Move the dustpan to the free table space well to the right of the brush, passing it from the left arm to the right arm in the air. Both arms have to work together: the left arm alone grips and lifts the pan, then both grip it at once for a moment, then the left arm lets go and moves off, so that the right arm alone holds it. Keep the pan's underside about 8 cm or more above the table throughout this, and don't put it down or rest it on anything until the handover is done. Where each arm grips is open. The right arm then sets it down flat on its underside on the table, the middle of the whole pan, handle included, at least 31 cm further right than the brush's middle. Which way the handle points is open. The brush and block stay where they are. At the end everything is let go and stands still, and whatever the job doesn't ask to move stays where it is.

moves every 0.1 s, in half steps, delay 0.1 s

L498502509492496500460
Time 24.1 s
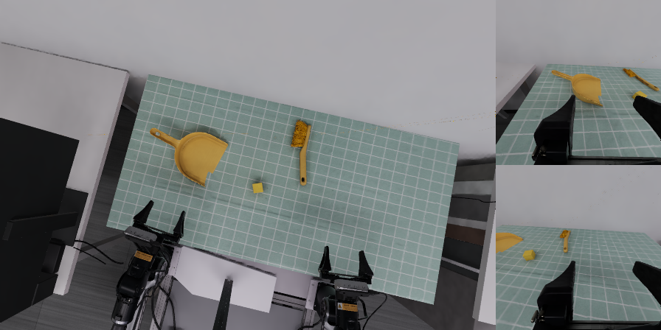C585 R578705205511533594599500488100 L444704238531532589595494469100

L496504515483492498460
L495502530471488499461
L495496540466486496480
L497498548464482494493
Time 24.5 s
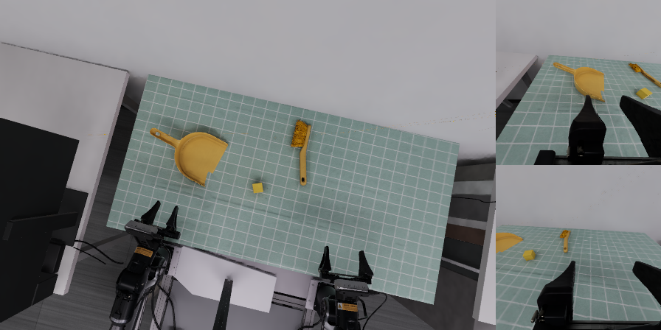C585 R578705205511533594599500488100 L443707241526547584596491475046

L501504553463480492500
L503512555461478491500
L503516557461476493500
L503520557464476494500
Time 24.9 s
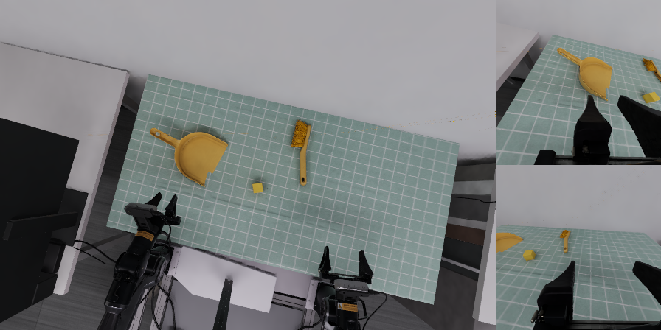C585 R578705205511533594599500488100 L442710249519566573598483489046

L503524555464474496500
L503530549463474499500
L503532547461474499500
L502534543461472501500
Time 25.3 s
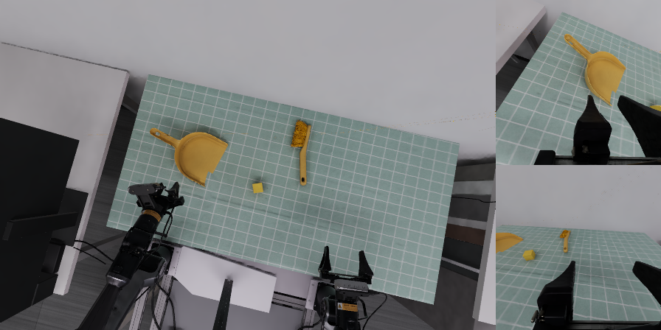C585 R578705205511533594599500488100 L442715258510580559598482508046

L503534538464474503500
L502526524473478500500
L501520520480482501500
L502520518482484502500
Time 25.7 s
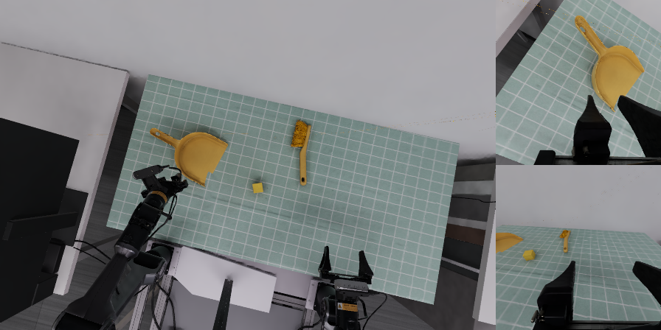C585 R578705205511533594599500488100 L442720263502589545596486523046

L502520516482484502500
L503518514484486504500
L502512510488490503500
L502510510488490503500
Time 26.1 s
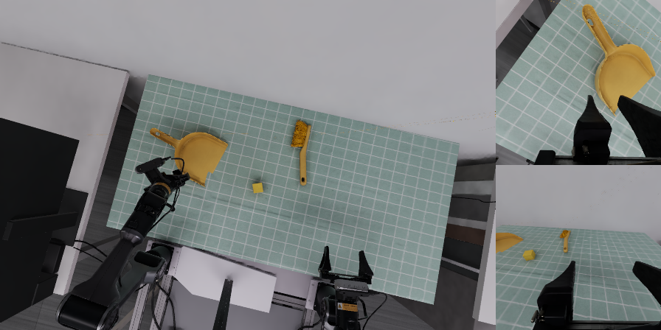C585 R578705205511533594599500488100 L442723265498593537594490532046

L502512510488490503500
L502514510486490503500
L504512507488492503500
L503508503492494502500
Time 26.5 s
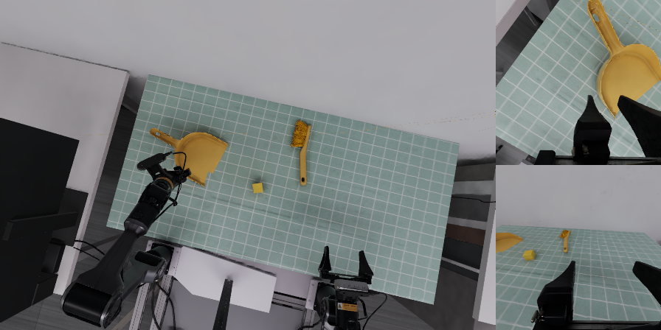C585 R578705205511533594599500488100 L442725267494595531593494537046

L504504501
hold
hold
hold
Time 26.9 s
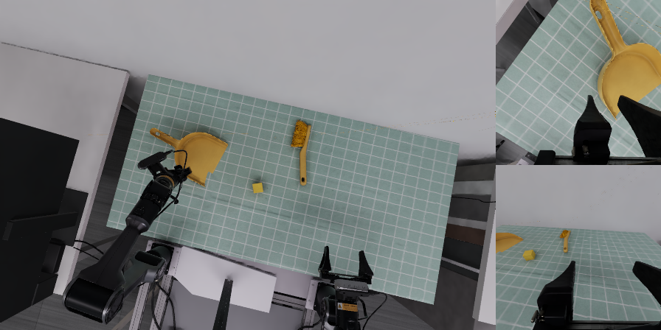C585 R578705205511533594599500488100 L442725267493595529592495538046

hold
hold
hold
hold
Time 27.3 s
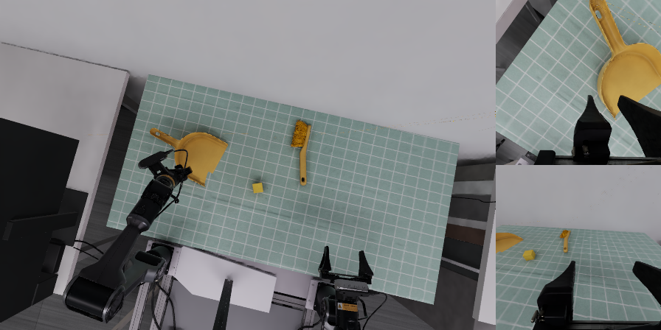C585 R578705205511533594599500488100 L442725267493596529592495538046

hold
L502522510
L502540516
L503548522
L501540520
L499534515
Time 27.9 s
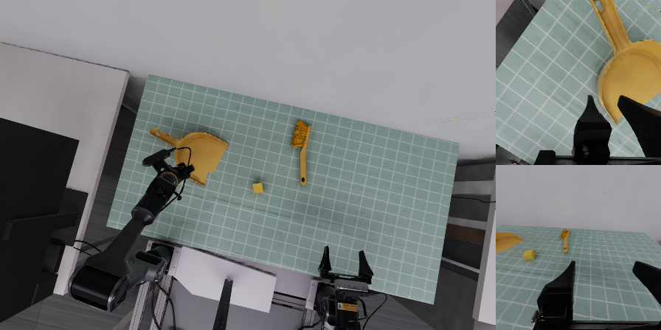C585 R578705205511533594599500488100 L444732269494596528592495538046

L497530511
L496526509
L496524507
L497522505
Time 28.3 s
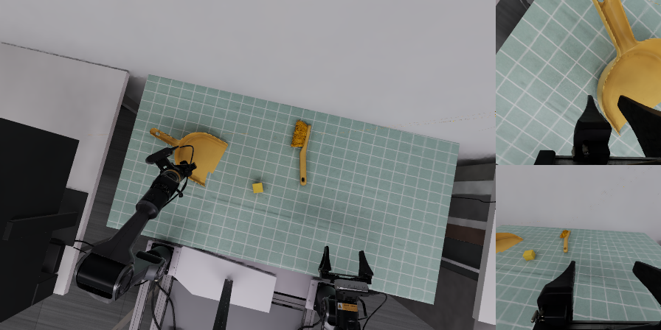C585 R578705205511533594599500488100 L444736271494596528592495538046

L495520505
L497520505
L497518505
L497512503
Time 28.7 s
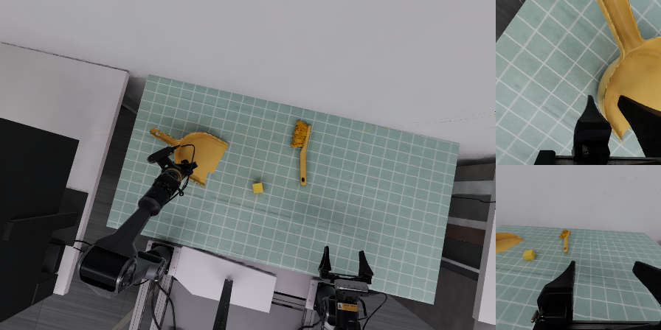C585 R578705205511533594599500488100 L444739272493596528592495538046

L496506501
L496504499
L496502499
L496502499
L496504499
L496502499
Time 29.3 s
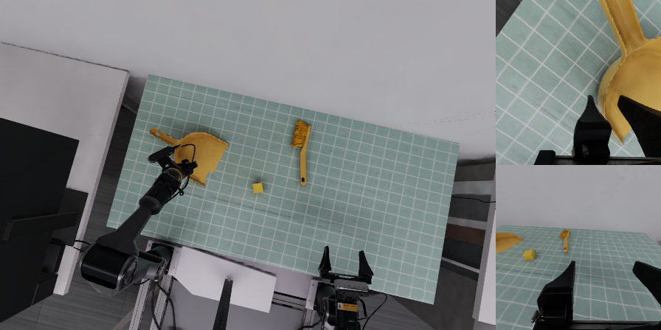C585 R578705205511533594599500488100 L444739273493596529592495538046

hold
hold
hold
hold
R495496505496498501460 L500500500500500502460
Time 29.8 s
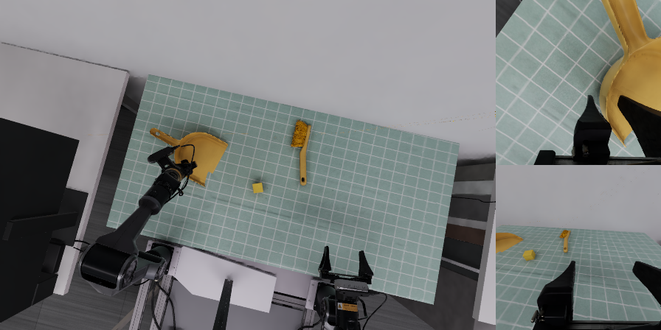C585 R578705205511533594599500488100 L444740272493596529592495538046

R490490509492494502460 L500500500500500500460
R483482516486490503461 L500500500500498500469
R481474523484488504480 L500500498500498500489
R476472530484486504493
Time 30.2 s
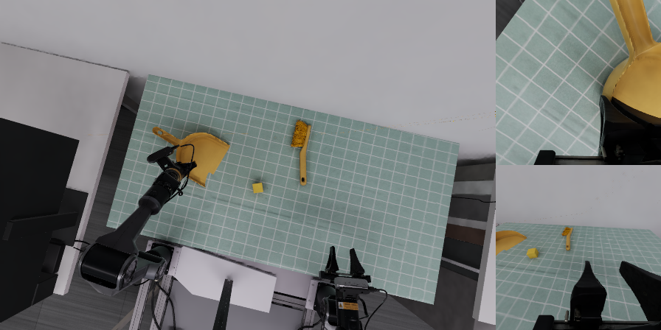C585 R576704206506541591600502492047 L443740273493595529592495539004

R475472535484486504500
R474474539482486502500 L500476498
R473476542482486502500 L500450498
R473480540484488502500 L506424499500504500497
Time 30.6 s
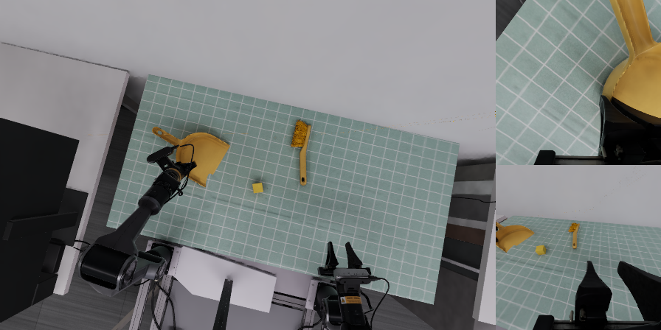C585 R572700212498551586600503500047 L443738272492596528592496539004

R474484537484490502500 L515408503502508500497
R477488532486492503500 L522410505503512497497
R477492532485492499500 L541422500503520497497
R477496532483492498500 L560432494501526498497
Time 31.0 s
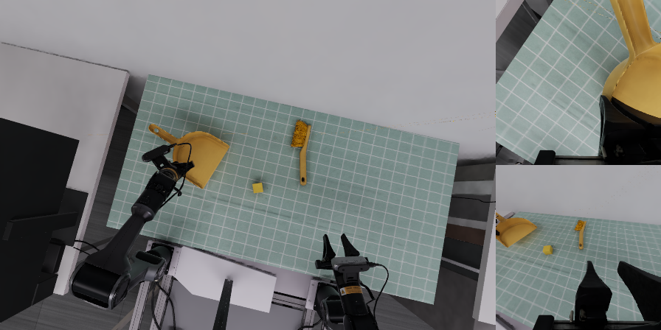C585 R568697217492557582600507505047 L445725272493596528594497534004

R478496530483492498500 L564442493501526498497
R477496532483492498500 L572450491503530497497
R474498535481490496500 L580456489503536497497
R477500526483492498500 L564466493503528497497
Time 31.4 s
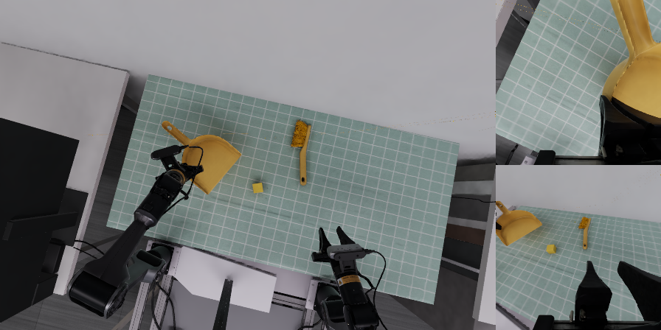C585 R564696223489565576599507508047 L455719269498596528598497518004

R476502528481494498500 L566468492503530495497
R471502534479494499500 L574470490503534495497
R466502539477492497500 L587470487503542495497
R466504539474492496500 L591474486503544497497
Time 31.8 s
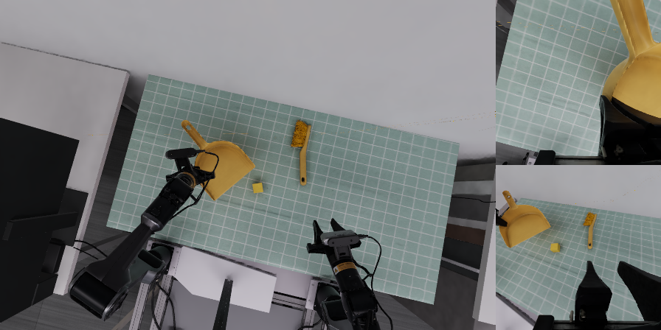C585 R559695228486572568599509511047 L466715267504596528600496499004

R468506537474492494500 L593480486501544498497
R469508534474494494500 L593482484500544498497
R472510529474494494500 L595484483500544498497
R474510529474494494500 L597484483501542496497
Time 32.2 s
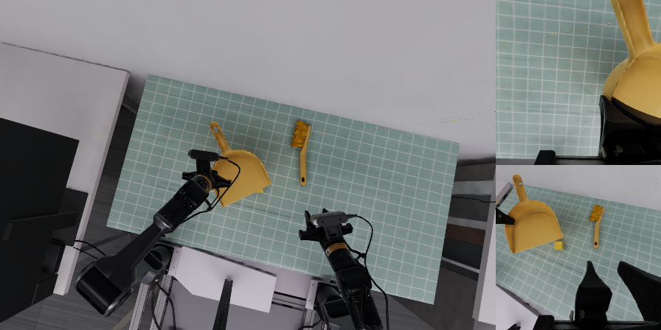C585 R553696235485582556599509513047 L480714264510596526597496474004

R482510519482496494500 L571488487501530496497
R485512514484496494500 L567488488501526496497
R486512512485496496500 L566488490501522498497
R488510511485496496500 L568486490501522496497
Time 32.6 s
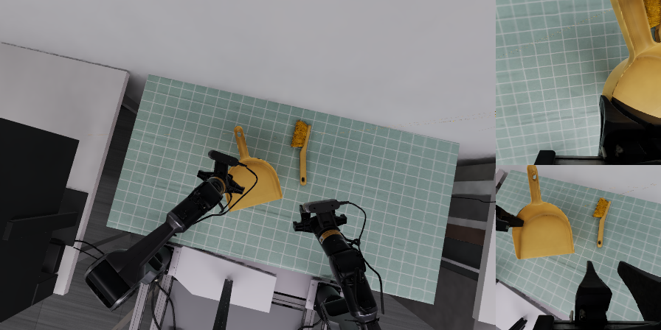C585 R550697238486587548599509514047 L491713262515596524591496459004

R490510509486496495500 L559488490501520496497
R491508504491496496500 L541488492499514496497
R493508504493498498500 L535490493500510498497
R493506504493498498500 L534488494501508498497
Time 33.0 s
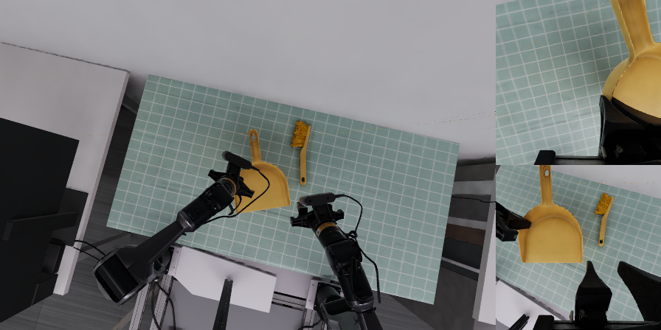C585 R549698240486589543599508514047 L498713261517596522587496452004

R495506503493498498500 L534488494501508496497
R494506501493498498500 L530488497501506496497
R494506501493498498500 L528488497501506496497
R494508501493498498500 L530488497501506496497
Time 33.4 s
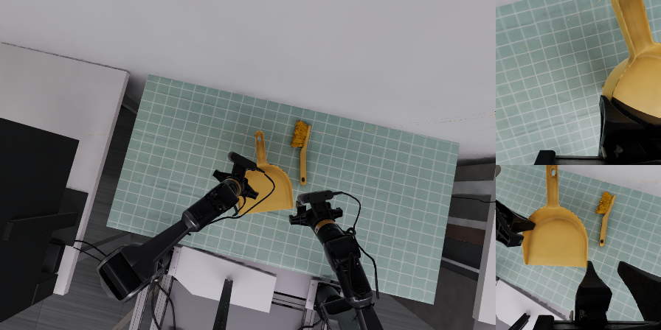C585 R548698241487590541599508515047 L501713260517596522586496449004

R494508501493498498500 L530488495501506496497
R496506501495498497500 L526490496501506496497
R498504500 L520490497
L514490499
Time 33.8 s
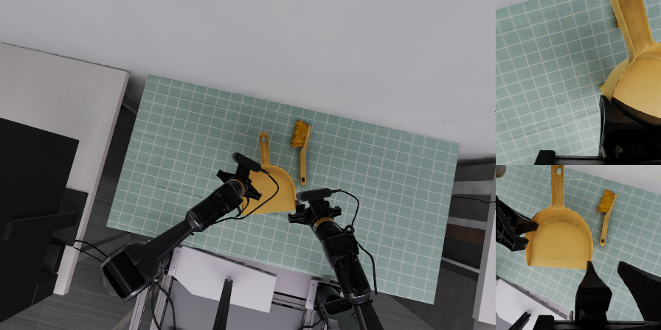C585 R548698241487591539599508515047 L503713260518596521585496447004

R500504498 L514488499
R500504498 L514488499
L514488499
L510490500
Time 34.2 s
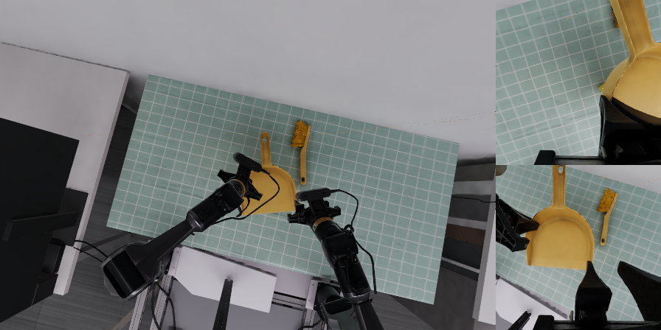C585 R548699241487591538599508515047 L504712259519596521584495447004

L506494499
hold
hold
hold
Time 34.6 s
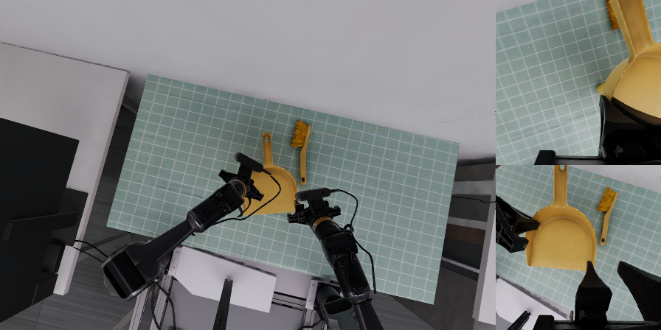C585 R548699241488592538599507515047 L505712259520596521584495446004

hold
R494524508
R489544515500502502500
R486552520
R490546517
R491536514502504501500
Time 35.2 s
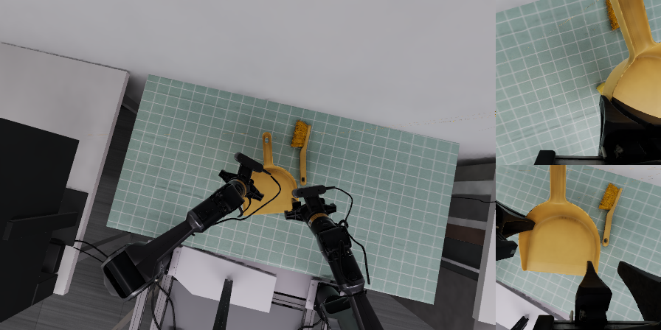C585 R546706243488592537599507514047 L505712259520596521584495446004

R493530512
R492528510
R494524510
R496522507
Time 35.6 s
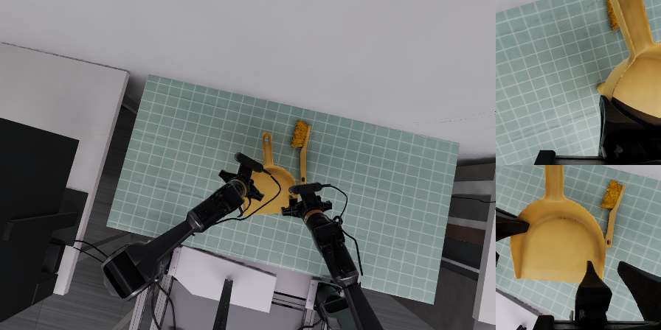C585 R545710244488592538599507513047 L505712259520596521584495446004

R496520507
R496520507
R496520507504502501500
R497514505
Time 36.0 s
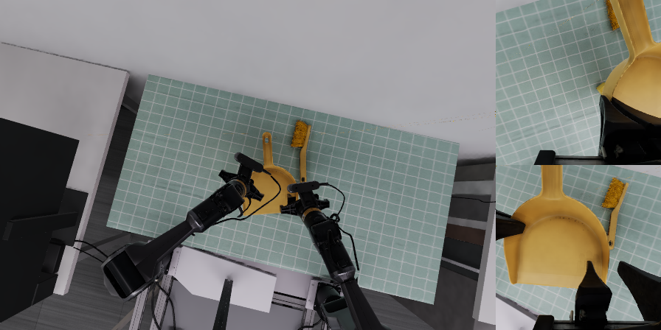C585 R544713245488592538599507513047 L505712259520596521584495446004

R499508502
R500504500
hold
hold
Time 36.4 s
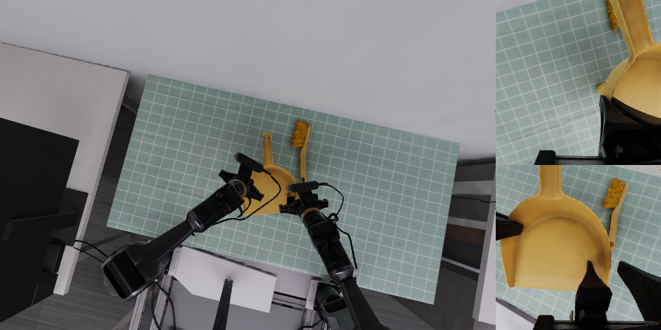C585 R544714246488591539599507512047 L505712259520596521584495446004

hold
hold
hold
hold
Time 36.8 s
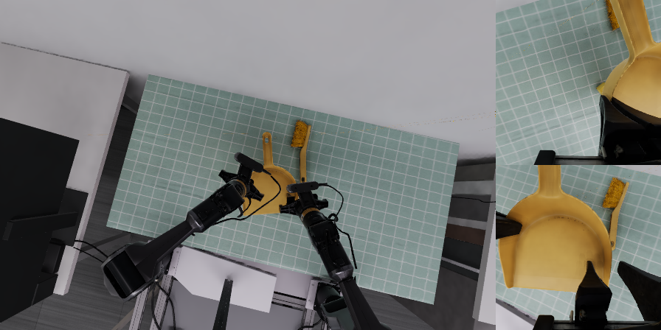C585 R544714246488591539599508512047 L505712259520596521584495446004

hold
R500498500500500500460
R500498500500500500460
R500498500500500500469
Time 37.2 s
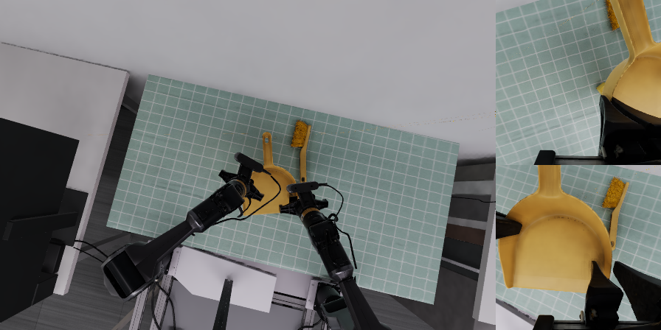C585 R544714246488591539599508512012 L505712259520596521584495446004

R500498500500500500489
R497496503
R497498503
R496498501
R496498501
R499498502
R498498500
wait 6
L502500501500500500540
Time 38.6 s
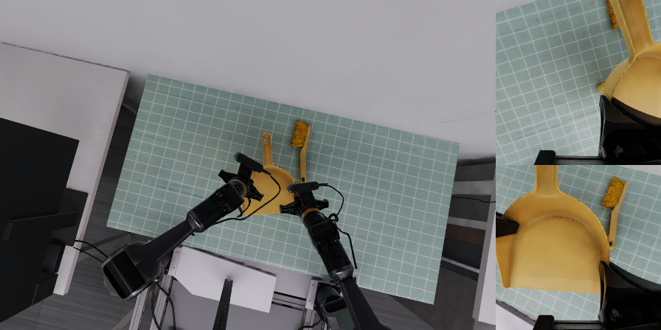C585 R545715245489591539599507512003 L505712259519596521584495446004

L502500501500500500540
L500502500500500500531
R504500501 L494506499499498502511
R504500501 L491508498
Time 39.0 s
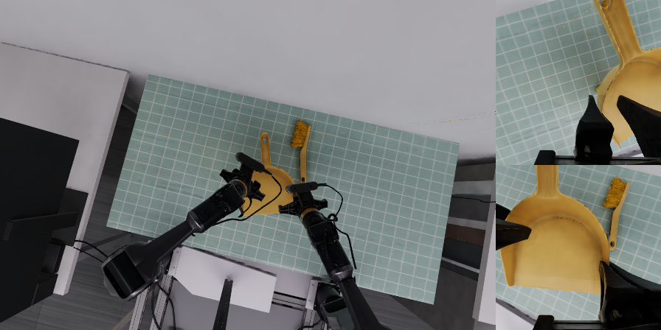C585 R544714245488591539599507513003 L506711260521595522584494445045

R504500501 L491506498
L491506498
L491506498
L486476491
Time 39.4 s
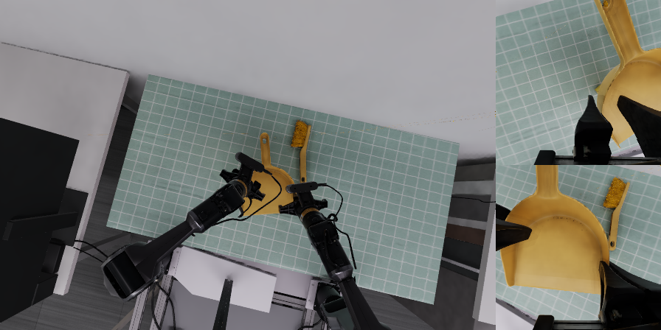C585 R544714245488591539599507513003 L506711259521595522584494446045

L480446486
L483442488
R514500499500504500498 L472436486
R525500494500510500498 L457438484
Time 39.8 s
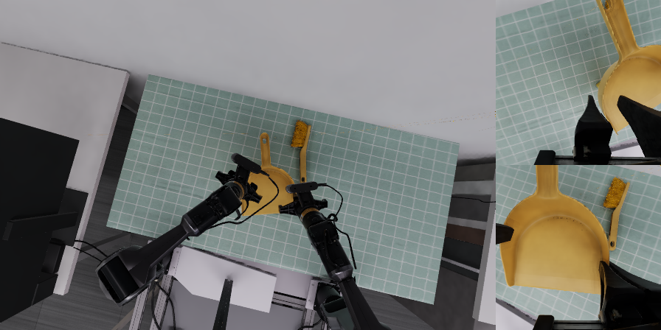C585 R544714246488591539599507512003 L502705258519596521585495447045

R527500493500510500498 L455448486
R544504485498520500498 L441464485
R559506482498528499498 L427478487
R561506481498530499498 L429484488
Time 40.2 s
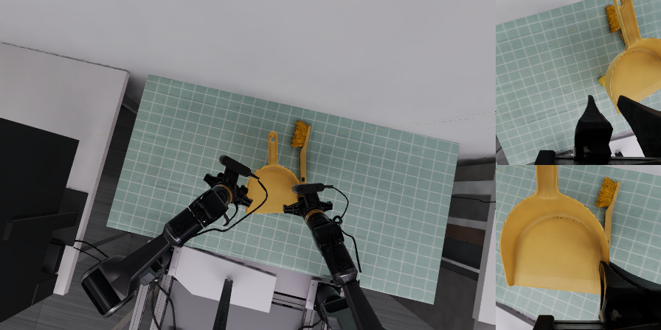C585 R550714244491591540600508502003 L493697255520595522585495447045

R568506482500534498498 L431484488
R573504478500540498498 L429484488
R575506478497546497498 L452488489
R573504478497548497498 L476492494
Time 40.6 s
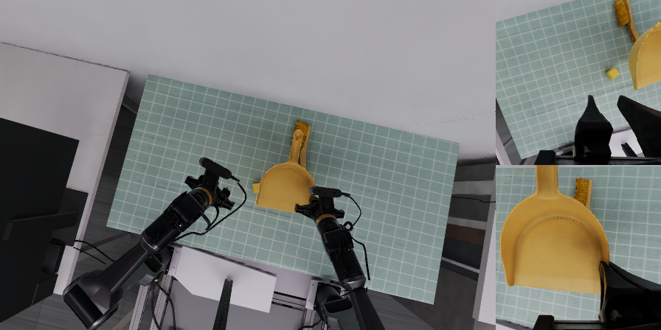C585 R560713242500591542598509481003 L482695254520596522585495447045

R571506479497548497498 L493496496
R572508476497548497498
R571508477497548497498
R568508475497548497498
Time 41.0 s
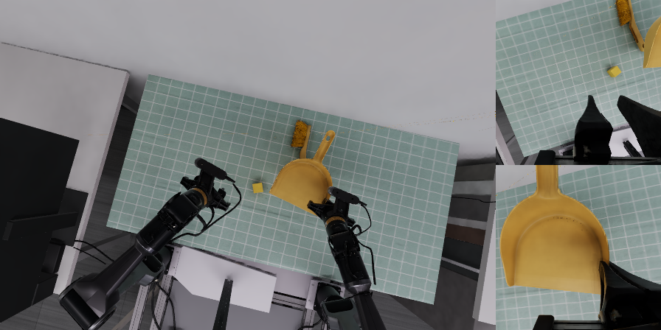C585 R570714240512591540589508455003 L481695254520596522585494447045

R566510476497548497498
R566510476497550497498
R566512476495550497498
R566514474495548497498
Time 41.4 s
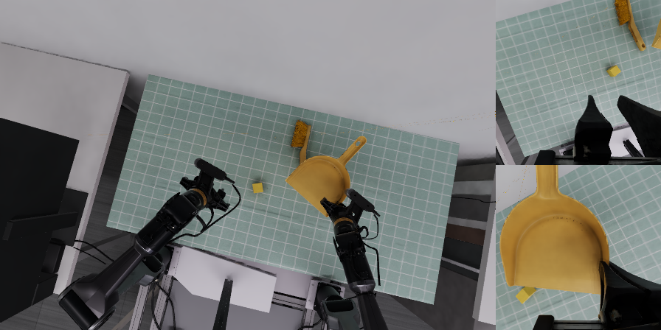C585 R580714237522591536573509432003 L481694253520596522584494446045

R568518473495548497498
R566520476495548497498
R568524475493548498498
R568526473493548498498
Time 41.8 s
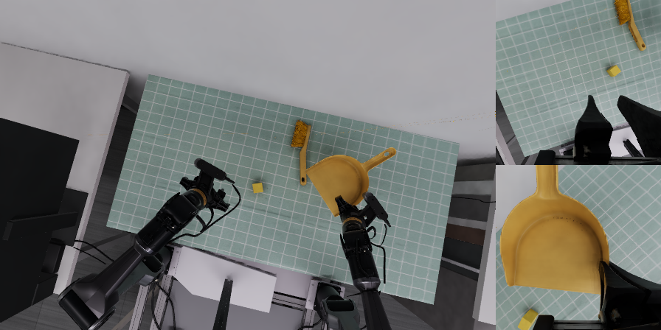C585 R589716235530591528551509415003 L481694253520596521584494446045

R568528475493548498498
R569528477495548495498
R572536476495548495498
R574542476495548497498
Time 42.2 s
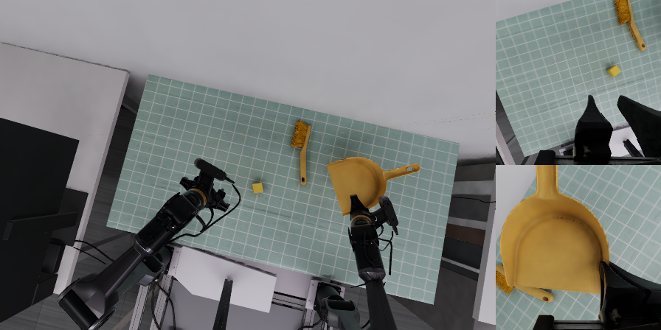C585 R599720232537591518526509404003 L481694253520596521584494446045

R569550477495544497498
R557552480495536497498
R546548487497526497498
R536540489497518497498
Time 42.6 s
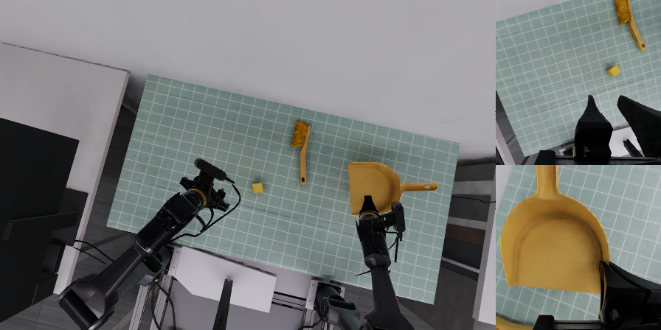C585 R609727230540591507503507400003 L481694253520596521584494446045

R528538489497510497498
R520536489496504499498
R516534488
R513530487494500499498
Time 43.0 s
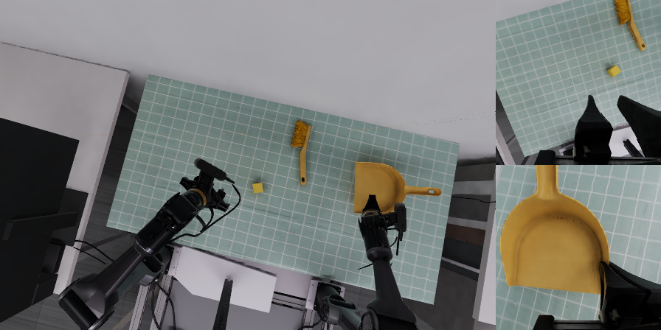C585 R612732230540591506498508400003 L481694253520596521584494446045

R511528487493500498498
R511526487495498497498
R511526485495498497498
R511526485493498498498
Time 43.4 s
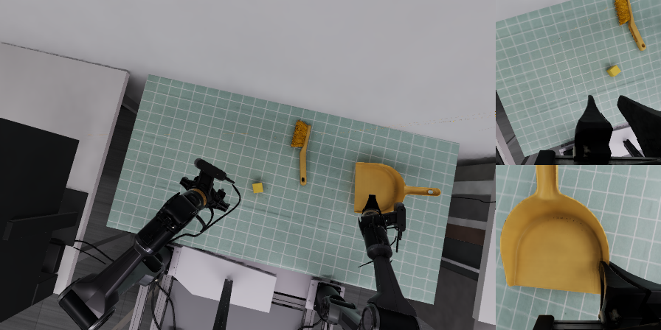C585 R613735230541591507498508400003 L481694253520596521584494446045

R507520486494500499498
R505514486494500499498
R503512487494498499498
R503510487494498499498
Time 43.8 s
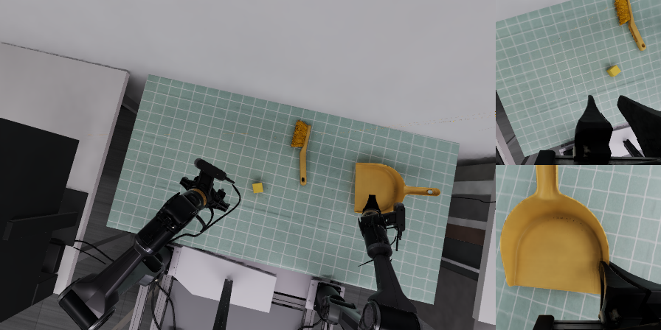C585 R614736229541591506498508400003 L481694253520596521584494446045

R503510487494498499498
R503512485494500499498
R501510487
R502506493
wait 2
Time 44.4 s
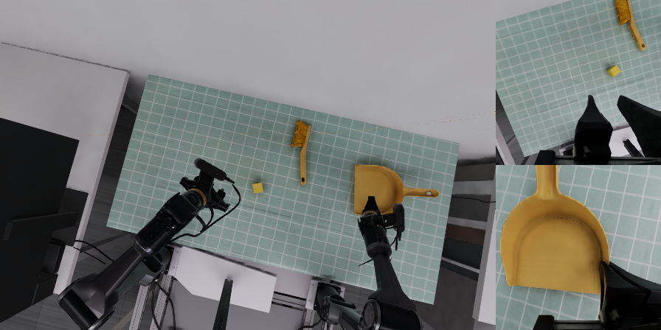C585 R614737228541591505498506400003 L481694253520596521584494446045

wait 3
R500506500
R500512500502500500498
R500512500
R500512498504500499498
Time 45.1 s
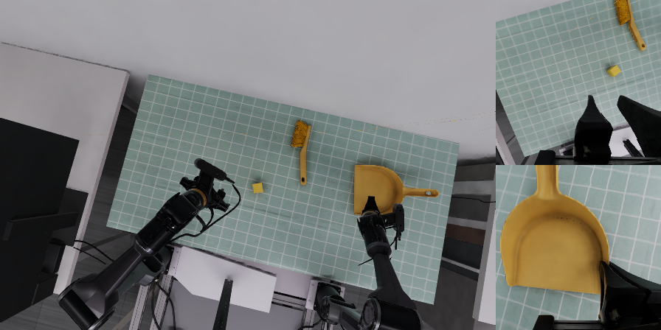C585 R614738228541591505499506400003 L481694253520596521584494446045

R498514500
R498512500
R500514500504500501498
R498516500
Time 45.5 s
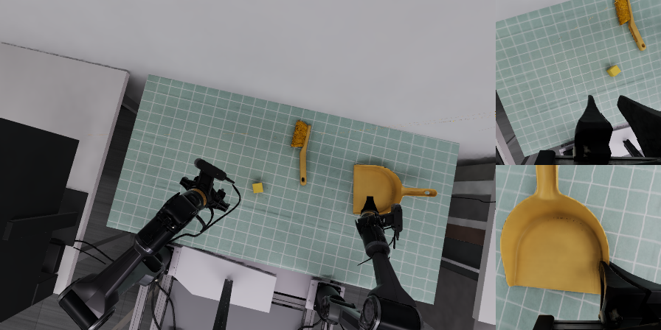C585 R614740228541591507499508400003 L481694253520596521584494446045

R498514499
R500514498
R498518499
R500500500500500500498
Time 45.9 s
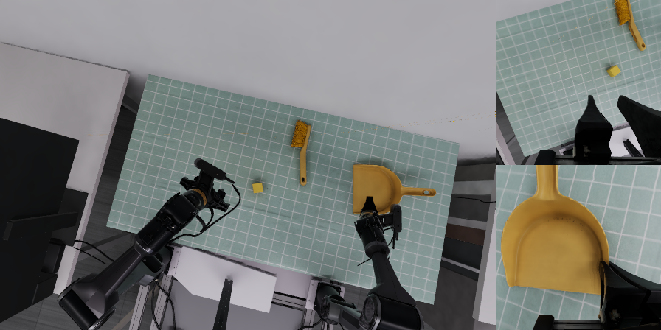C585 R615741229542590509499510401003 L481694253520596521584494446045

R500500500
hold
hold
R499502502500500502538
R499502502500500502538
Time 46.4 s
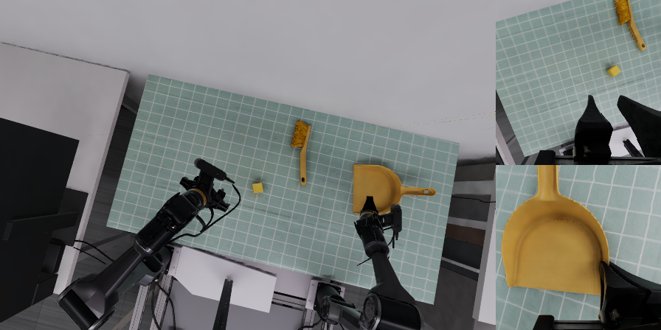C585 R615741229542590509500510401013 L481694253520596521584494446045

R498502500500500502526
R498500500500502500507
hold
hold
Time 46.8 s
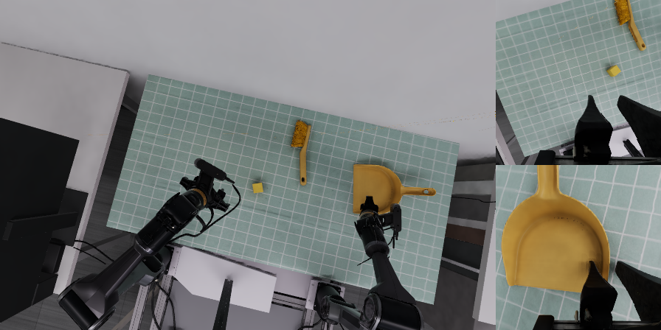C585 R615742229541591509500510401040 L481694253520596521584494446045

hold
R486470495
R473442492
R469414491
R467402491
R473400490
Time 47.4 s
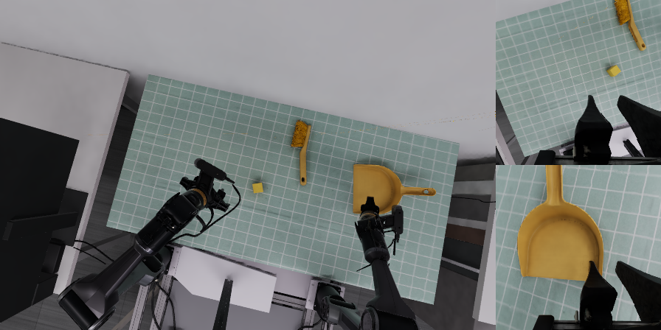C585 R611731229542590509498511401040 L481694253520596521584494446045

R474402488
R483436490
R492468492
R497490495
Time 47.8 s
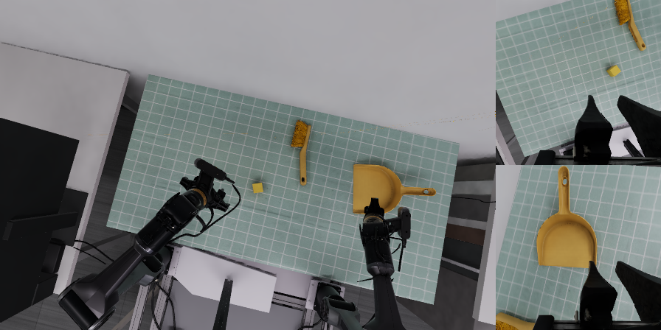C585 R608719228542591509498511401040 L481694253520596521584494446045

R499494496
R500492498
R500492498
R500494498
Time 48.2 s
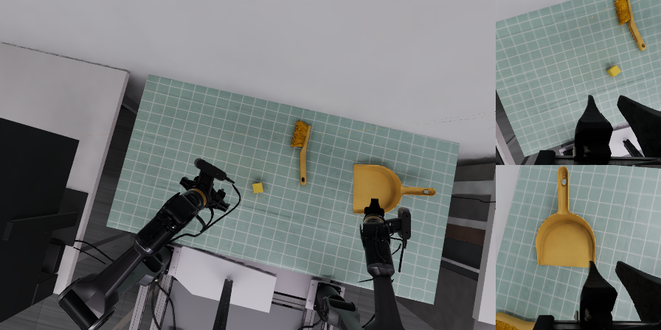C585 R608719227542591508498510401040 L481694253520596521584494446045

hold
hold
hold
hold
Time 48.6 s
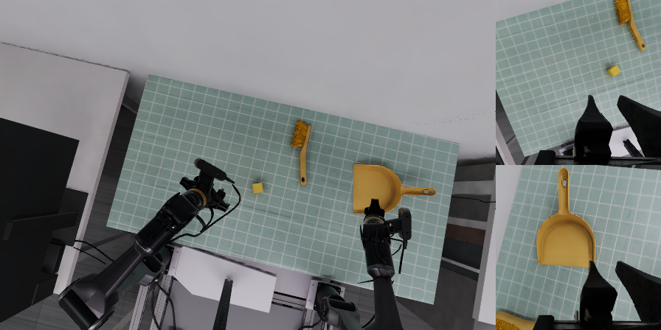C585 R608718227542590509499510401040 L481694253520596521584494446045

hold
hold
hold
hold
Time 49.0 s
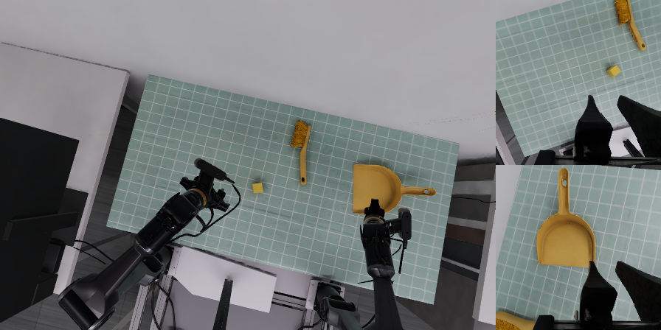C585 R608718227542590509499510401040 L481694253520596521584494446045

hold
hold
hold
hold
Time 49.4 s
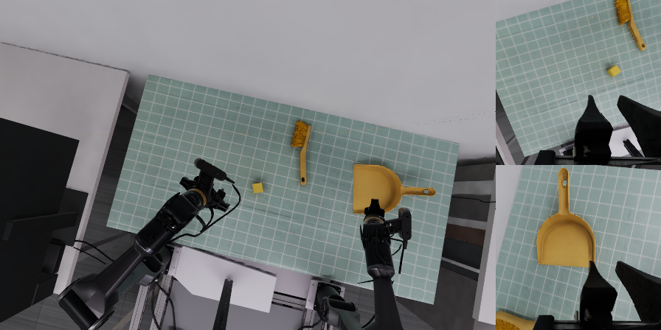C585 R608718227542590509499510401040 L481694253520596521584494446045

hold
hold
hold
hold
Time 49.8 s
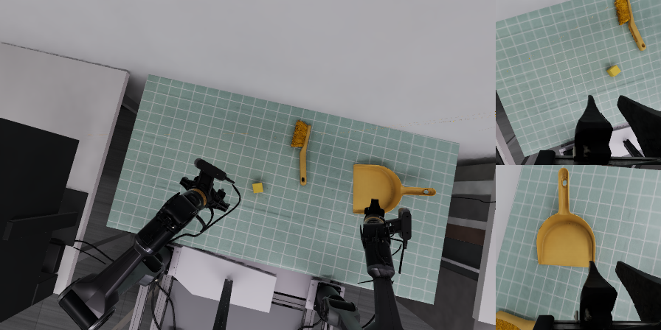C585 R608718227542590509499510401040 L481694253520596521584494446045

done
